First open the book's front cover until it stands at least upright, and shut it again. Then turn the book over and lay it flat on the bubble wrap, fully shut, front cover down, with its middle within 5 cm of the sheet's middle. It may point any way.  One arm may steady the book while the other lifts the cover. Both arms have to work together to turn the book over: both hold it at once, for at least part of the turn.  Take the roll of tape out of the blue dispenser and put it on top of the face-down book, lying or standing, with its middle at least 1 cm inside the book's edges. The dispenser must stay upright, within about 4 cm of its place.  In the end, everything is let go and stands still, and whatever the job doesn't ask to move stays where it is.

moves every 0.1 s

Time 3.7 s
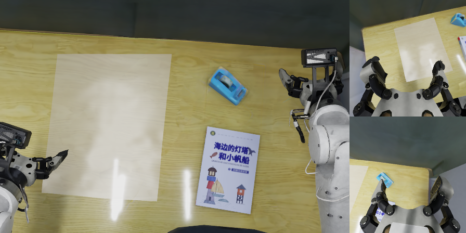C577 R576770344493555583600500508121e587764219 L422773299524561576596499471120e426756178

R498499491494499499500 L510505500497501498493
R496498481489498498500 L521509499493502496493
R495492476487498497493 L531512500491503495486
R494493472484498497492 L535513500490504494490
R493491472484497497491 L538515500489504493483
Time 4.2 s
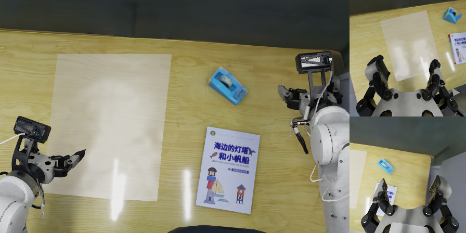C577 R574770331494574567599498512113e593759224 L435779298532569565594486468103e425758183

R493491472484497497495e572451519 L537515500489504493488
R494492472484497496493e598422522 L539515500489504493483e485501517
R508496467481497491495e582411522 L538516500489504494489e480499518
R506493470482497492493 L538517498488505494483
R501491473483497493495 L539516498488504493488
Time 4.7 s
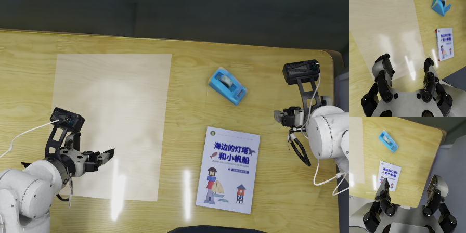C577 R569768315494592538598499518103e621728234 L454787297545576547589468468077e421759192

R500492473484497494493 L538515500489504493483e489501524
R501491473484498495495 L539516500489504493488e485499525
R499493473484498495493 L536517499489504495483
R499493474484498495495 L538516499488504494488
R494498472483499497491 L539515499488504493483e499501528
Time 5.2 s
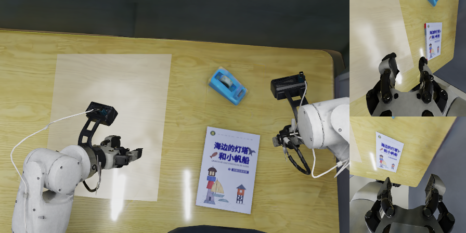C577 R566766298499600505597500523093e624703242 L474795296557577527582450471051e421761204

R492502472483500498493 L539515500488504493488e495499528
R487517472485504502487 L535518499489504495483
R482529474487508505490 L536517499489504494489
R479541483493511508487e500516500 L539515498488504493483e508500527
R478545494501513510492e503520494 L538515499488503493488e505498530
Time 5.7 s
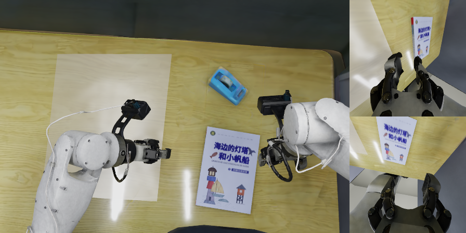C577 R557778287488599488599513510074e621702246 L494803296568573507572434479026e424762218

R483546498504514510490 L534517500489503495484
R483545499504514510494 L534516499489503495489
R484541500504513509492 L532512499490503494490
R485537500504511509495 L528511499491503495495e508495524
R489530499504509507495 L522509499493503496491e502494522
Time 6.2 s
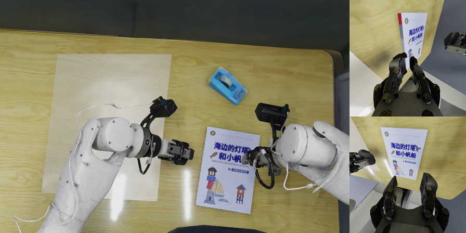C577 R548798289471596502595529489063e623716240 L510810295575565491564424488004e431761229

R492525499503508505500 L514510500495502499494
R495513498501504503500 L508505501
R498504498 L504501500
hold
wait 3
R502508502500500505500 L501503501
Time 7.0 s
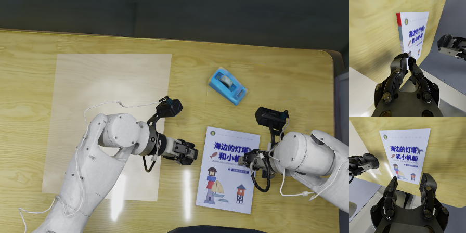C577 R546803289465594506593535486061e623720237 L513812295576564488564423490000e432760232

R504516504501499509500 L502506501
R510523504501501509500 L503508500
R508524504501501509500 L503508500e495497506
R507525502500501507500 L502508500e494496507
R506524501500501505500 L499510500
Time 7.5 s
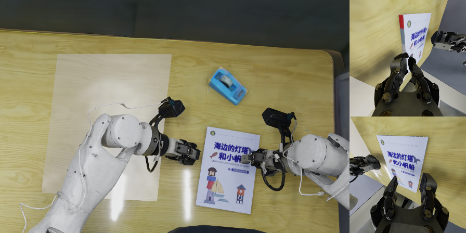C577 R548814292451587508586550487061e624724233 L514816295576564488563423490000e432759234

R502516499 L501508500
R500510498 L502507500
R499505499 L503506500
R501505499 L502506500
R503504499 L503505500e497498505
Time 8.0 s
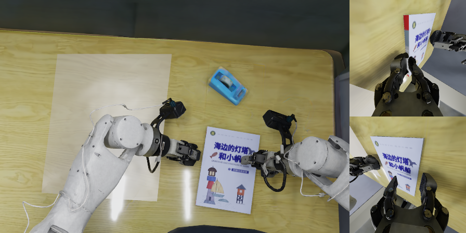C577 R549818291450586508585551487061e624725233 L515819295576564488563423490000e433759235

R503504499 L503505500e496497505
R503504499 L500506500
R504504499 L500505500
R503503499 L500502500
R503502498
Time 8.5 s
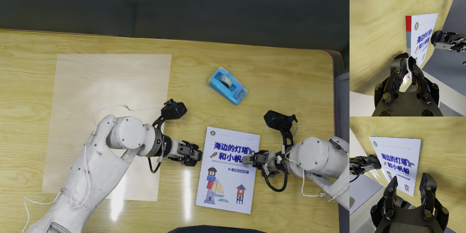C577 R550819292449586508585551487060e624726233 L516821295576564488564423490000e432758236

R502502498
R502502498
R502502498
R502502498
R501502498
R501502499
R501502499
R501502499
R501502499
R501502499
R501502499
R501502499
R501502499
R502503499
R502503499
R503504498
R503504498
R502504499
R502503499
R503504499
R502504499
R502503499
R502503499
R502504499
R502504499
R502503499
R502503499
R502504499
R502504499
R502501499499500497500
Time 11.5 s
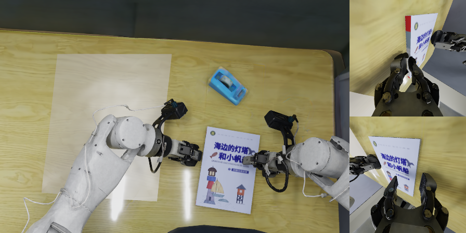C577 R550819291450586508585551487059e623726234 L516821295576564488563423490000e432758236

R501499499499500495500
R497500499498500488500
R491502501497500482500
R485501502498499485500
R483500502499498489500
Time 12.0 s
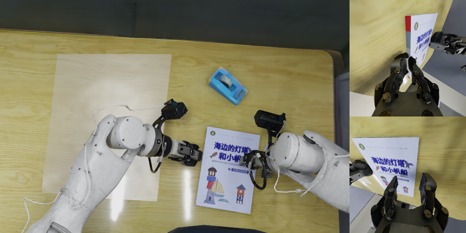C577 R549821291473596504595527484059e618726241 L516821295576564488563423490000e432758236

R486499503500498494500
R486497505
R490498505
R489498504
R488497504
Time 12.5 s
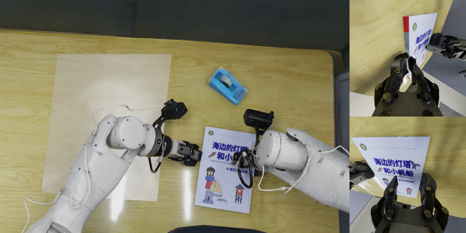C577 R545821292477597503596523485060e614727245 L516821295576564488564423490000e432758236

R487497504
R490495503
R491493502
R491486502502499508500
R492479502503499514500
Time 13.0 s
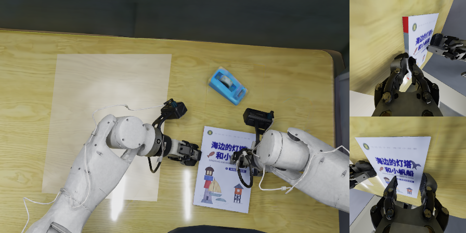C577 R544819292472596504595528485062e616727243 L515821295575565488564424490000e432758236

R492471503503500520500e522489480
R492466502504500524500e523489476
R490462503504499519500 L502499499
R488462502503499514500 L502499499
R484464503502499509492 L502499499
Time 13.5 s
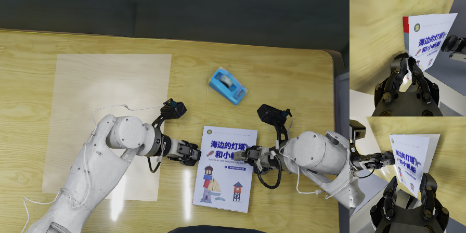C577 R542804292446584508583554486061e624722235 L515821296575565488564424490000e432758236

R482466503502499505492 L502499499
R479468503501498500484 L502499499
R481473504500499495488
R477477506499499487484
R476481506498499480489
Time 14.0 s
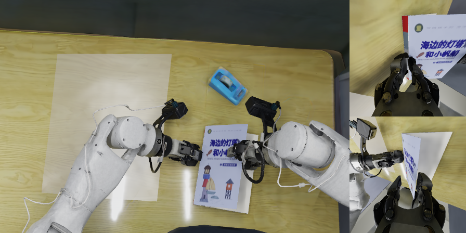C577 R535794293459591506589541484038e619717243 L516820295576564488563423490000e432758236

R473482505499497480485
R475485505498497480490
R484488508499498480487
R491489513501499479492e434422539
R491491512501498481489
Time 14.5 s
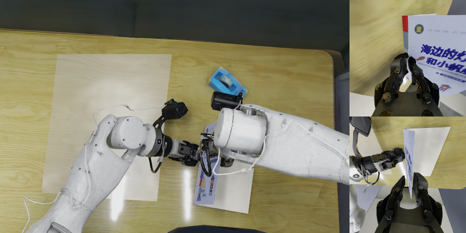C577 R524789294491600499598508484018e593691266 L516820295576564488563423490000e432758236

R489492510500498483493
R485494507500499485495e427462507
R483495507500499485500e424468500
R485496508500499485500
R485496508500499487500
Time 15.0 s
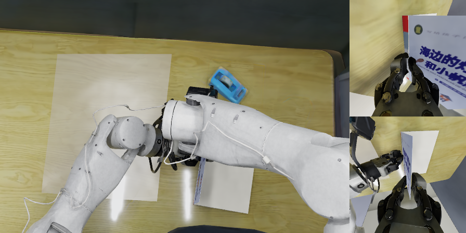C577 R517787296519598496597481485012e559676268 L516821295576564488563423490000e432758236

R486498505500499490500
R487498505500499491500e449499486
R491499504500500494500e464500489
R492498505501500497500
R496499502
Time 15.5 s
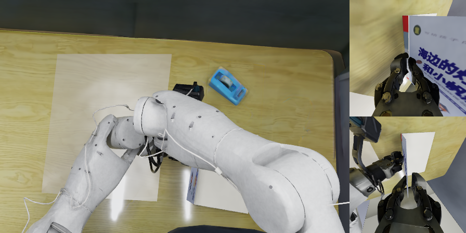C577 R513787297530595495594470485012e541676264 L516821295576564488563423490000e432758236

R496500500
R498500499
R498499499
R498499499
R498499499
R498499499
R498500499
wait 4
R505500499501500502500
R511500499501500504500
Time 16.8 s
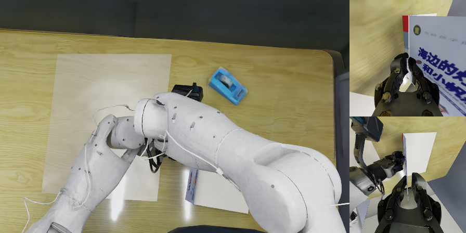C577 R513787297528596496595472485012e543674264 L516821295576564488563423490000e432758236

R520499497501500509500
R524499496502500514500
R532502494502501518500e555476499
R536505493502501521500e563482496
R541510493503501522509
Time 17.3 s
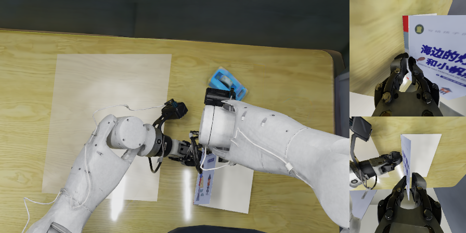C577 R526789296495600502599505486014e568667264 L516821295576564488563423490000e432758236

R538515493503501524509
R535521491502502524515 L500501500
R533526491502502524510 L500501500501500501500
R528530491501502516514e548533493 L500501500501500502500e495498503
R525532493499502508510e531533496 Le495497504
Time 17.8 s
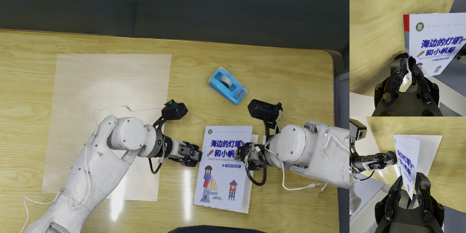C577 R541800293459591507590542487035e598676261 L516821295575565488564424490000e432758237

R516530496500501506510 L500501501501500503500
R516530497500501505506
R514528497500501504500 L502500500500500502500
R514526497500501503500
R511521497 L501500500501500502500
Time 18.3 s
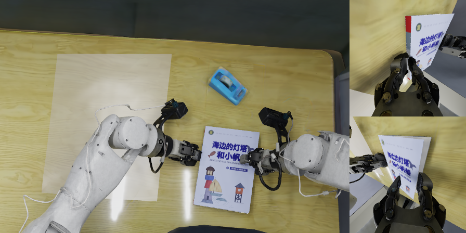C577 R546813292451587508586550487042e603688261 L515821295573568489567426490000e431758237

R509518498500500501500e507518498 L501501499501500503500
R505514500e506515498
R503511500
R499506500
R498503500
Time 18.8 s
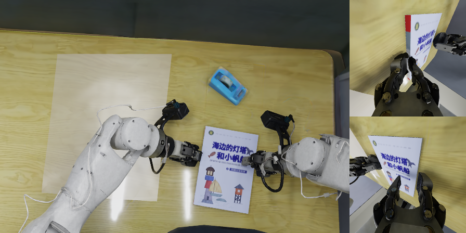C577 R548819291450586508585551487042e604694261 L516822295571569489568428489000e431758237

R496502501
R496502501
R494500501
R492499501
R493499501
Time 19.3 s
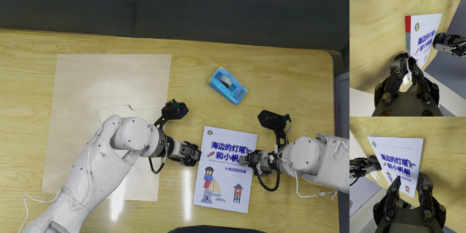C577 R546819292451587508586550487044e603694262 L515822295571570489569428489000e431758237

R495499500 L502499499
R495499500 L502499499
R495499500 L502499499
R495499500 L502499499
R495498500 L502499499
R495498500
R495498500
R495498500
R495498500
R495498500
R495498500
R495498500
R495498500
R495497500
R495492500
R494488500
R493483501 L501499500
R492480500
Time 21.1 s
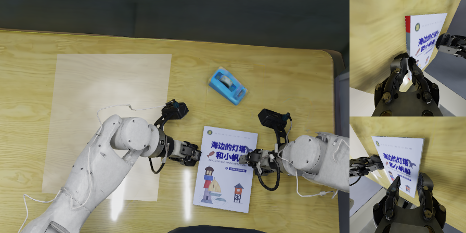C577 R546815292452587508586549487045e603691261 L515822295571570489569428489000e431758237

R490479501499499498500 L500499500
R488478501498499494500 L499499500
R485478502499499492500
R483478502499499491500e487482503 L498499500
R481478502499498490500e485484504 L498499500
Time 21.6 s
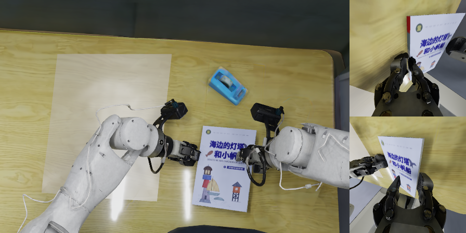C577 R543806293467594505593533485045e598682262 L515822296571570489569429489000e430758237

R479479502499498490500
R478480502499499491500 L499499500
R478481502499499491500 L499499500
R476482502499498491500
R476484503499498491500 L500499500
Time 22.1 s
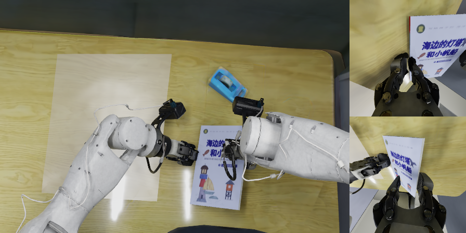C577 R536798294488599502598512484045e586675265 L513822296570570489569429489000e430757237

R476486503499499492500 L500499500
R477488503499499492500
R478491502499499493500 L501499499
R479492502499499494500 L501498499
R480494502499499496500 L501498499e497498503
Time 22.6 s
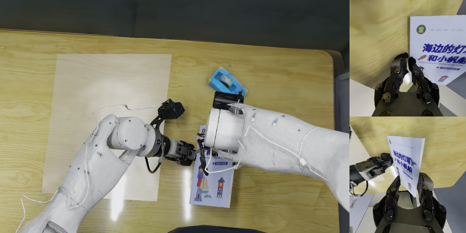C577 R529793295505600500599495484046e571672267 L513823296570570490569429489000e430757237

R482495502499499496500 L501498500e497498503
R483497501499499496500e466494498 L501498499
R484497501499499496500e464493496 L501498499
R485498501499498496500 L501498500
R486498501499499496500 L501498500
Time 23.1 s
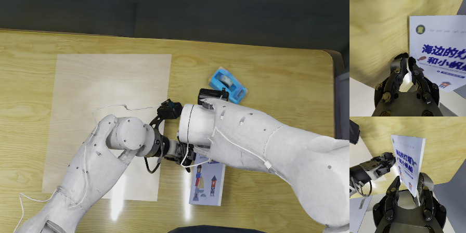C577 R524790296515599498598485485046e557671266 L512823296570570490569429489000e429757238

R486499501499500496500 L501498500
R486499501499500496500e474502496 L501497500
R486500501499499496500e473502495 L499496500
R487500501499499496500 L499495500
R488501501499499496500 L497496501
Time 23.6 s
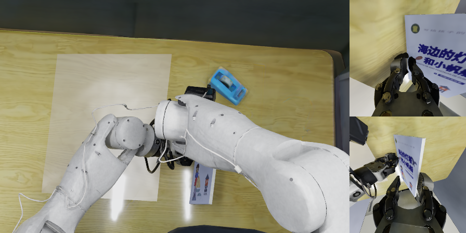C577 R518789297524597496596476485046e547672265 L513821295571569489568428489000e428757238

R489502500499499495500 L495498501
R488501500 L492500502
R488501501 L488501502
R489501501 L486503503
R490501500 L487504503
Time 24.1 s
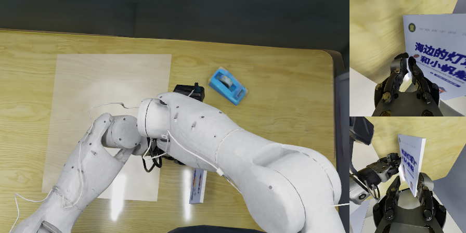C577 R513788297527596496595472485046e540675264 L511820296572569489568427488000e427756238

R490502500 L488504502
R490502500 L489504502
R490502500 L491504501
R491502500 L494503501
R495498499500500503500 L494503501
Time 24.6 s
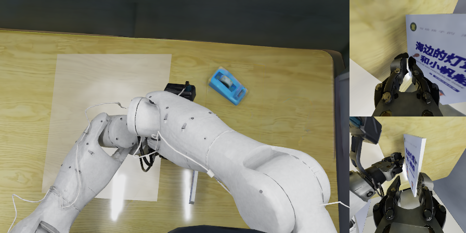C577 R508788298526596496595474486045e539676263 L509820296572569489568427488000e426756237

R498493499500500505500 L494504501e495497503
R507492495501500511500 L494504501e495497503
R515494493503501516500 L495504502
R519506490502501515500 L498502501
R515517490501500515500
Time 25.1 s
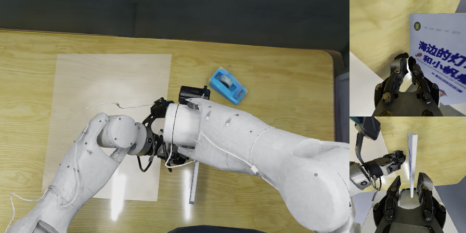C577 R512788296503600501599498486044e554669265 L508821296571569489569428489000e425756238

R509513492500501508460
R507505496499501501460
R501500499499500500470
R501500500500500500490
R501500500500500500493
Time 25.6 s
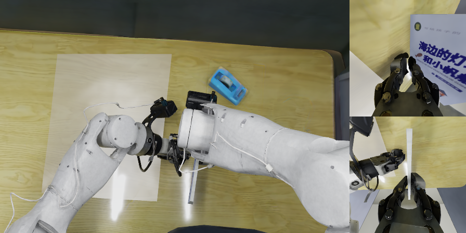C577 R513790294499600500599501485007e559669266 L508821296571569489569428489000e423755237

R501500500500500500493
R500500500500500500493
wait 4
R499492502500495499493 L488493503505501500514
R497484504500490499493 L475486505510501500506
R494481507502486499493 L467483506513501500505
R493483507502484498493 L466482504513501500500
R493487506502483497493 L469483503514501500500
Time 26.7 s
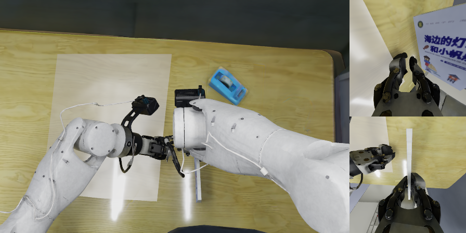C577 R512784295501600501600499508007e556665264 L495813299571570502568432474005e412753231

R493489507502482498493e497499499 L472485502514501500500
R495491506502482498493e500501501 L477488499513501500505
R493493505501483498493 L480489499513501500505
R493495505501482498493 L483490498513501500506
R494495506502482498493e497502501 L484490498514501500500e486495477
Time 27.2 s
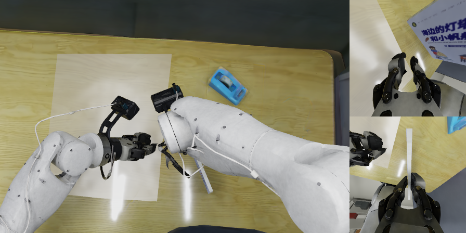C577 R510781298505600504591494541007e553665263 L484807300571568518568441457012e401749222

R496496506502482497493e501504502 L486491496514501500505e488495477
R492497504501482498493 L487492496513501500500
R492497504502483499493 L488492495513501501505
R493497504502483498493e500502501 L489492496513501500500
R495497504503482498493e503504503 L490493495513502500500
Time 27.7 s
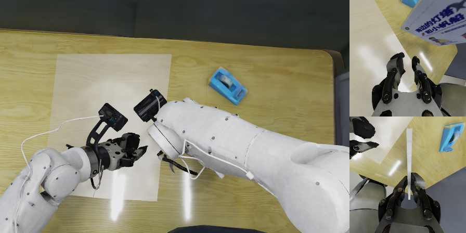C577 R507779301507599510572488569007e552665263 L478802300572561534567454442018e394745212

R491498503502482500493 L489494495513501501500
R492497503502482499493 L490493494513501500505
R493497504502482498493 L491494494513501500505
R493497504503482499493e506504503 L491495494512501500506
R493497504503482499493e510505505 L491494494512501500500
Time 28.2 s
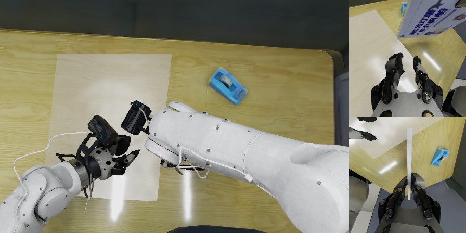C577 R503778304505598517544483588007e552666263 L473798298572551547566470431024e390740203

R491498500501483500493 L491494495513501501505
R492498501502482500493 L492494494513501500500e499496483
R492497503503482500493 L493495493512501500500e501497483
R493497503503482499493e507503503 L493495494512501500500
R492497503503482499493e509506505 L494494495513501500505
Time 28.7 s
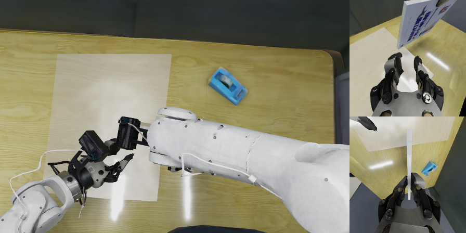C577 R499777305500598522512479597007e554666264 L470794296573537557565489425029e389737197

R491498501502483501493 L492496495513501500505
R490497501502482501493 L492497495512500500506
R492496503503482500493 L492497495512500501500
R493497504503482500493e507503503 L492497495513501501505
R492497503503482500493e509506504 L492497495513500500500
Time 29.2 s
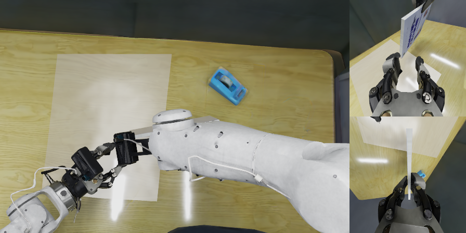C577 R495775307492597525479474594007e557666264 L466790294574522564563509423037e389736193

R490498502502483501493 L493497495512500500505
R490497501502482500493 L494497494512501500500
R492497502503482500493 L494498495512500500500
R492497504503483501493e508504503 L494499495511500500500
R493497503502484501493e509506504 L496499495510500500500
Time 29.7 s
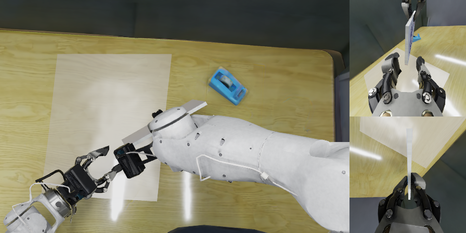C577 R491774308484595525449470581007e559667265 L464787292575506566562527427041e390737191

R491497502502486501493 L496499496509500500500
R493497502502489501493 L497499497507500500505
R494498502502491501493 L497500498505500500505
R497498502501495500493
hold
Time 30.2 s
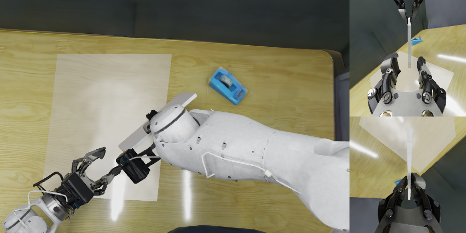C577 R488774308479595524437468571007e560668266 L462786291575500566562534429045e391738190

R499499502
hold
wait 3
L506499505
L513497510
L518497514
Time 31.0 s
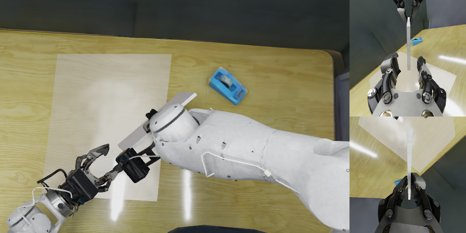C577 R488773308479595524437468571007e560668266 L465786294575500566562534430045e392740191

L520497516
L516498513
L511500510
L507501506
L504500503
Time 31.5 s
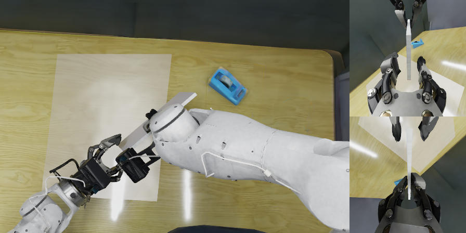C577 R488773308479595524437468571007e560668266 L471785299575500566562534430045e396744195

L502501501500500501460
L501501500500500501460
L501500500500500500469
L500500500500500500488
L500499501500500500491
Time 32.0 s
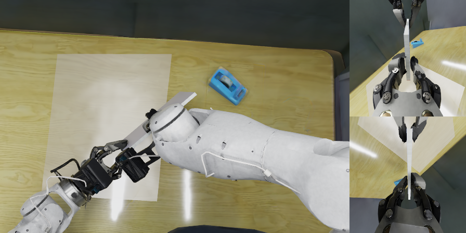C577 R488773309479595524437468571007e560668266 L472786299575500566562535430010e396745195

L500499501500500500491
L500500501500500500491
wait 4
R499502498503500503493 L498501501503500502491
R498504498506500506493 L495501501506500505491
R498506496508500508493 L493502501509500508491
R497507495511500510493 L492503501512500510491
R496509495512500511493 L491504502513501512491
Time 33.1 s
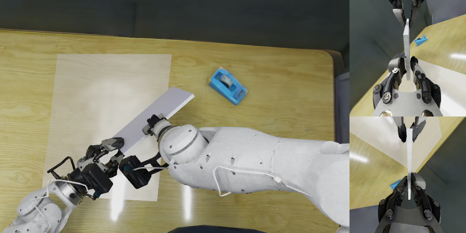C577 R486775308466586539443448564007e564670266 L469787300575500567557553437010e395744196

R496511494512500512493 L490505502513501512491
R496512494513500512493 L490505501514501512491
R496513493512500512493 L490506500513500512491
R496512495510500510517e501523508 L492506501511500511491
R497511496508500508517e499522507 L493505501509501509491
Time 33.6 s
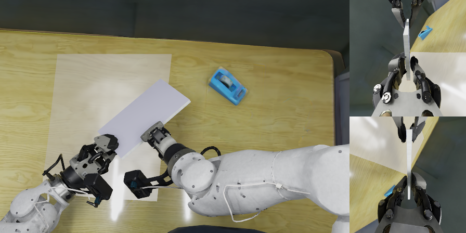C577 R483779307450565557456424548015e565678269 L464789301575500566543576452010e394744198

R499509495506500506528 L494503500507501507491
R501508495505500504517 L495501501506500505491
R504501490504500505513 L496501501506500505491
R509496485504500505505 L496501501506500505491
R516494478506500505500 L495501501507500506491
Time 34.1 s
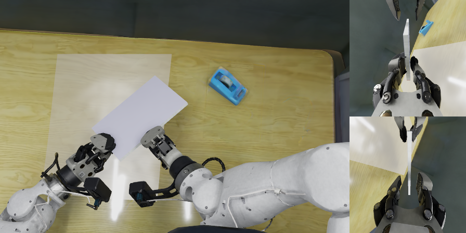C577 R485779302444553564465415540041e565682270 L462790302575500566535585461010e394743198

R521493474508500507500 L494502501509501507491
R514499481504500503500e509509502 L496501501505501504491
R513503499495504501500e528511502 L489503501503501509491
R515500514490510504500 L481504501505501516491
R517499518489512504500 L475503502506501518491
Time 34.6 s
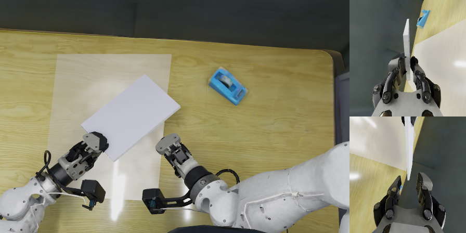C577 R494778300446552566473415545041e574684270 L455793303575509566516594469010e390740200

R516499518489511504500 L476503502505501518491
R516499519489511504500e532507495 L476505502505501518491
R517500519489511504500e530508495 L476505502505502518491
R516501519489512504500 L477509502505502517491
R517502520489512504500 L479513502505501515491e496495500
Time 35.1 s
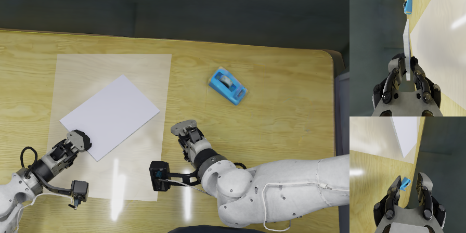C577 R502780308456564563488426566041e587686268 L443797304570527566485596477010e385732201

R516502519489511504500 L485520501503500511491e503505500
R517503520490511504500 L489523501502500507491
R516503519490511504500 L496517501502500503491
R518505519489511504500 L499510501
R517505520490511504500 L501501500500501500515
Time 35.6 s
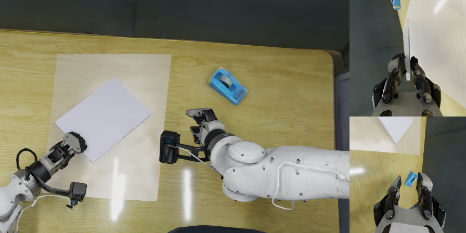C577 R511783317463574556506441581041e595689266 L439805305567531567476595480011e386735201

R518506520490512503500 L501496500500501500515
R517507519489512503500 L499499500497500502533
R517507520489511503500e509513497 L498504499494499503524
R518508520490511503500e508514498 L498510499492500506522
R518510519489512504500 L498515500491501509511
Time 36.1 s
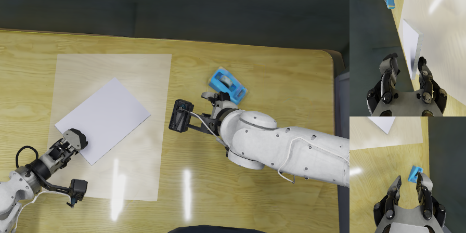C577 R519787325469583546525460588041e598694265 L439808305565542564471591470051e385733203

R518510518489512504500 L500516501491501510505
R519510520490512503500 L501516501490501511500
R519512519489512503500 L502511502489501512500
R518512519489512503500 L503506503489501512500
R518513519489511503500 L502502502490501511500
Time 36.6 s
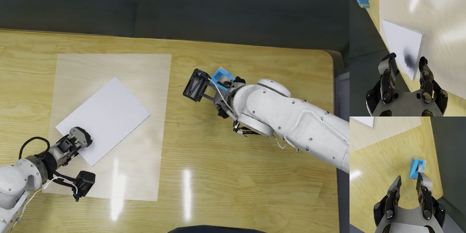C577 R528793333472590534544481588041e597699265 L438816305553567552453574452054e384732208

R518514519489511503500 L500501499490501511500
R518514519490511502500 L497500497492501510500
R516514517490511502500 L496499495494501508500
R513513515492510502500 L493499492497501505500
R512512513493508502500 L491498490
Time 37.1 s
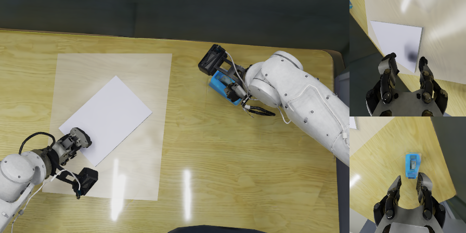C577 R536799341473594522559498581041e591705267 L436816303544578544444562445054e382728210

R507507507496504501500 L486496486
R503502504 L484492484
L483487483501500499500
L485485483502501498500
L486487484502501499500
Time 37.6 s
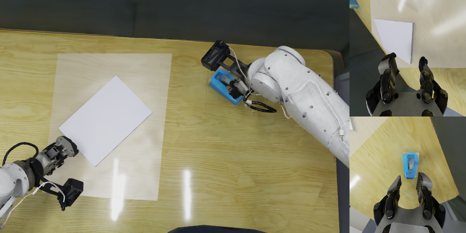C577 R537800342473594521561500579041e589707268 L429809297546576546446565447054e376716207

L491494490
L494495491500501499500
L495492492501501498500
L493493492502501499500
L495496493
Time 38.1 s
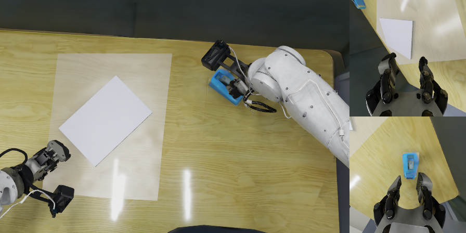C577 R537800343473594521561500579041e589707268 L426805294549573548448568449054e374706208

L496497493500500499500
L497496495
L497498494501501500500
L498497495
L498498494500501499500
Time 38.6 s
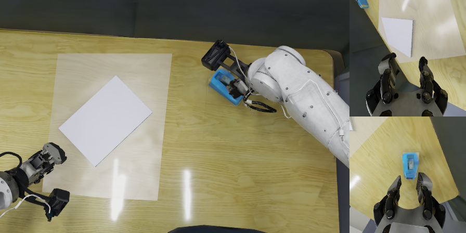C577 R537800343473594521561500579041e589707268 L425802292550571550450570450054e373699211

L499498496
L498501496
L499501498
L500501498
hold
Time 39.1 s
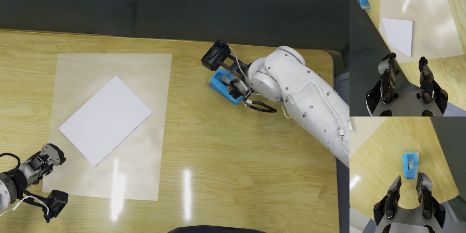C577 R537800343473594521561500579041e589707268 L424802292550571549450571450054e373696213

hold
hold
hold
R499510504
R498518507
R498520506
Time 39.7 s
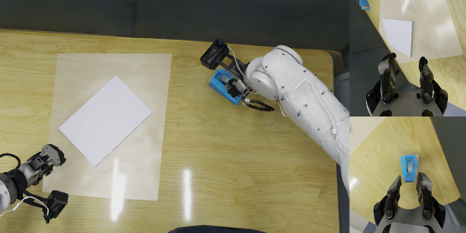C577 R536805344473594521561500579041e586710269 L424802291551571549449570450054e373696213

R500512504
R500509503
R498509503
R498510502
R498509501
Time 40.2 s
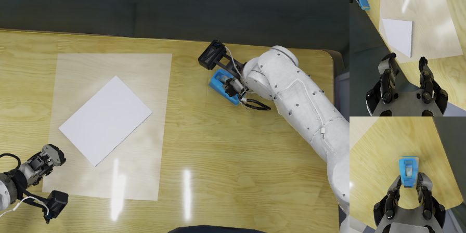C577 R536809346473594521562500579041e581714269 L424802291551571549449570450054e373696213

R499508502
R499505501
R500505501
R499506501
R499505500
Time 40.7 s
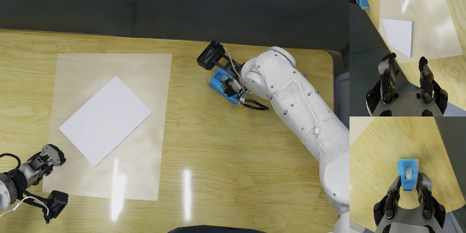C577 R535812347473594521562500579041e578716269 L424802291551571549449570450054e373696213

R499503500
R500502501500500500460
R500501500500500500460
R500500500500500500473
R500500500500500500484
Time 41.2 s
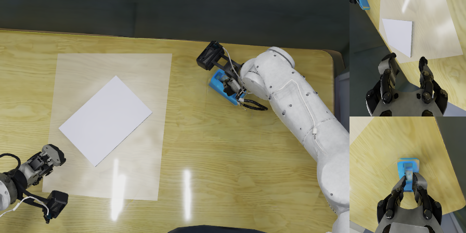C577 R535813347473594521562500579016e578715269 L424802291551571549449570450054e373696213

R501500500500500500484
R500500500500500500484
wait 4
R500484500501499500490
R500469500502498500490
R496455501504494500490
R491449499505492500490
R482464496509488500490
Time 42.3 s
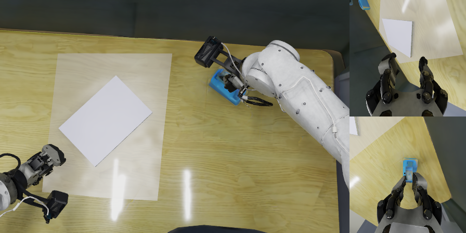C577 R532796346471593524554495584016e586706269 L424802291551571549449570450054e373696213

R475482493511485500490e512492497
R470497487510484500490e506501498
R468500489510485501490
R469502488510485500490
R470503488511484499490
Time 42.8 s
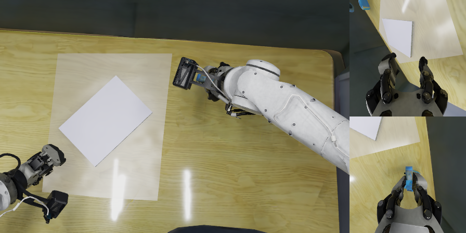C577 R518794342464587533529476593016e588704269 L424802291551571549449570450054e373696213

R469502488511484499490
R469502488510484499490
R469502488510484499490
R469502488511485500490e494507501
R469502488511484500490e494509501
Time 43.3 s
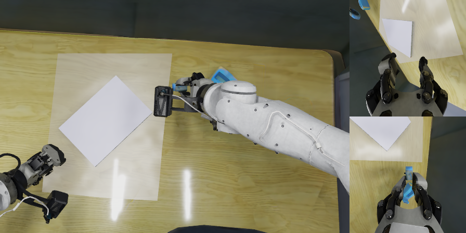C577 R502794337455580539502457590016e585705269 L424802291551571549449570450054e373696213

R468503487509484500490
R468502488510485500490
R469502488511485500490
R469503487510484499490
R469503487510484499490
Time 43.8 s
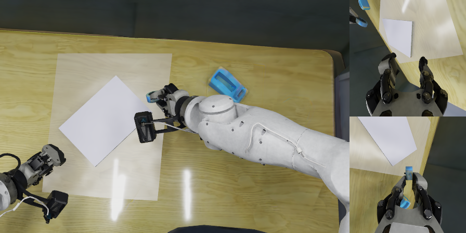C577 R486795331444573539477441577016e578707271 L424802291551571549449570450054e373696213

R470503489511485499490
R471503489511485499490
R470503489510484500490e485509500
R470503490510485500490e484510500
R470503490510486500490
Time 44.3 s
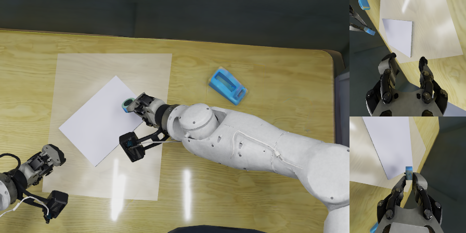C577 R470796326434566535457428555016e569710271 L424802291551571549449570450054e373696213

R469502488511484499490
R471505490511484499490
R471508491511485500490
R477517492509487499490
R484522493507490499490
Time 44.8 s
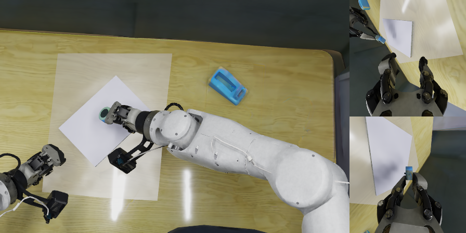C577 R456800321426561528446421527016e558714270 L424802291551571549449570450054e373696213

R489521496506493500490
R494513497503496500490
R498511499
R499511501501498500490
R499512499e498515495
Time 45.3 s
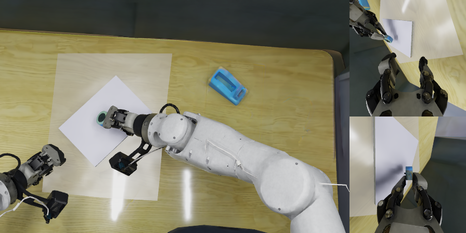C577 R454807320424560526444420520016e553720268 L424802291551571549449570450054e373696213

R499510499e500514495
R499508500500500501490
R499507501501499500490
R499507500
R499507499
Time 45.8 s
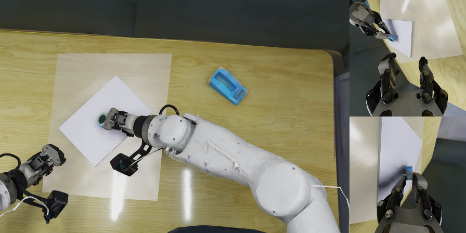C577 R454811320424559526444420519016e552725266 L424802291551571549449570450054e373696213

R499505499
R499502499
hold
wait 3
R499500500500500500514
R499500500500500500511
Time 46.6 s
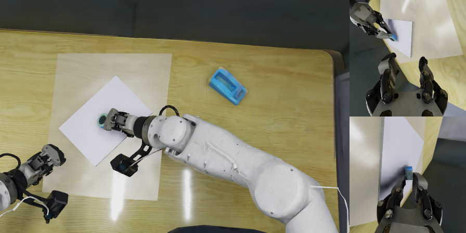C577 R454812320424559526444420519021e552726265 L424802291551571549449570450054e373696213

R500500500500500500508
hold
hold
hold
R502498499500500500512
R505496499500500500512
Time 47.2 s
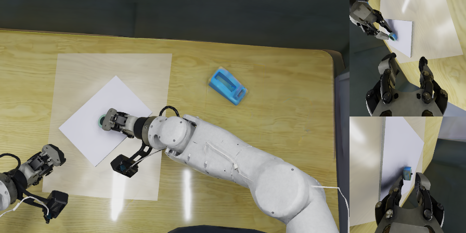C577 R454812319424560525443420519033e553724266 L424802291551571549449570450054e373696213

R511492498500500500511
R515488497501500500505
R522478494
R527471491
R526465493
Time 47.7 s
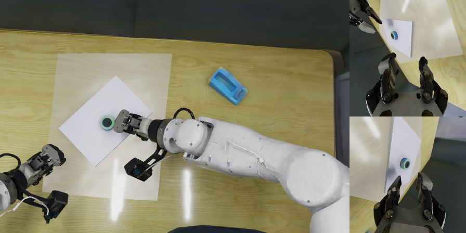C577 R465803316424560526443420518040e565715270 L424802291551571549449570450054e373696213

R522463494e536473504
R512476497e522486501
R503490500
hold
hold
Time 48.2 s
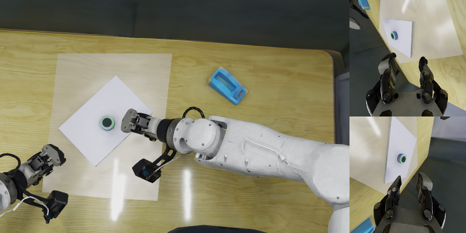C577 R469796315424559526443420518040e573709271 L424802291551571549449570450054e373696213

hold
hold
hold
hold
hold
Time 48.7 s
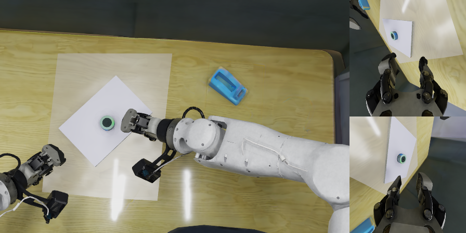C577 R469795315424559526443420518040e573709271 L424802291551571549449570450054e373696213

hold
hold
hold
hold
hold
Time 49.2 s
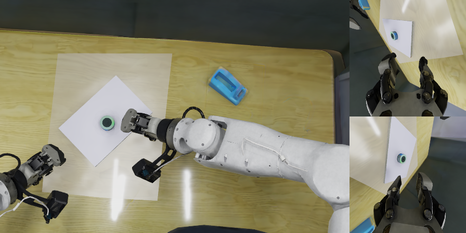C577 R469795315424559526443420518040e573709271 L424802291551571549449570450054e373696213

done
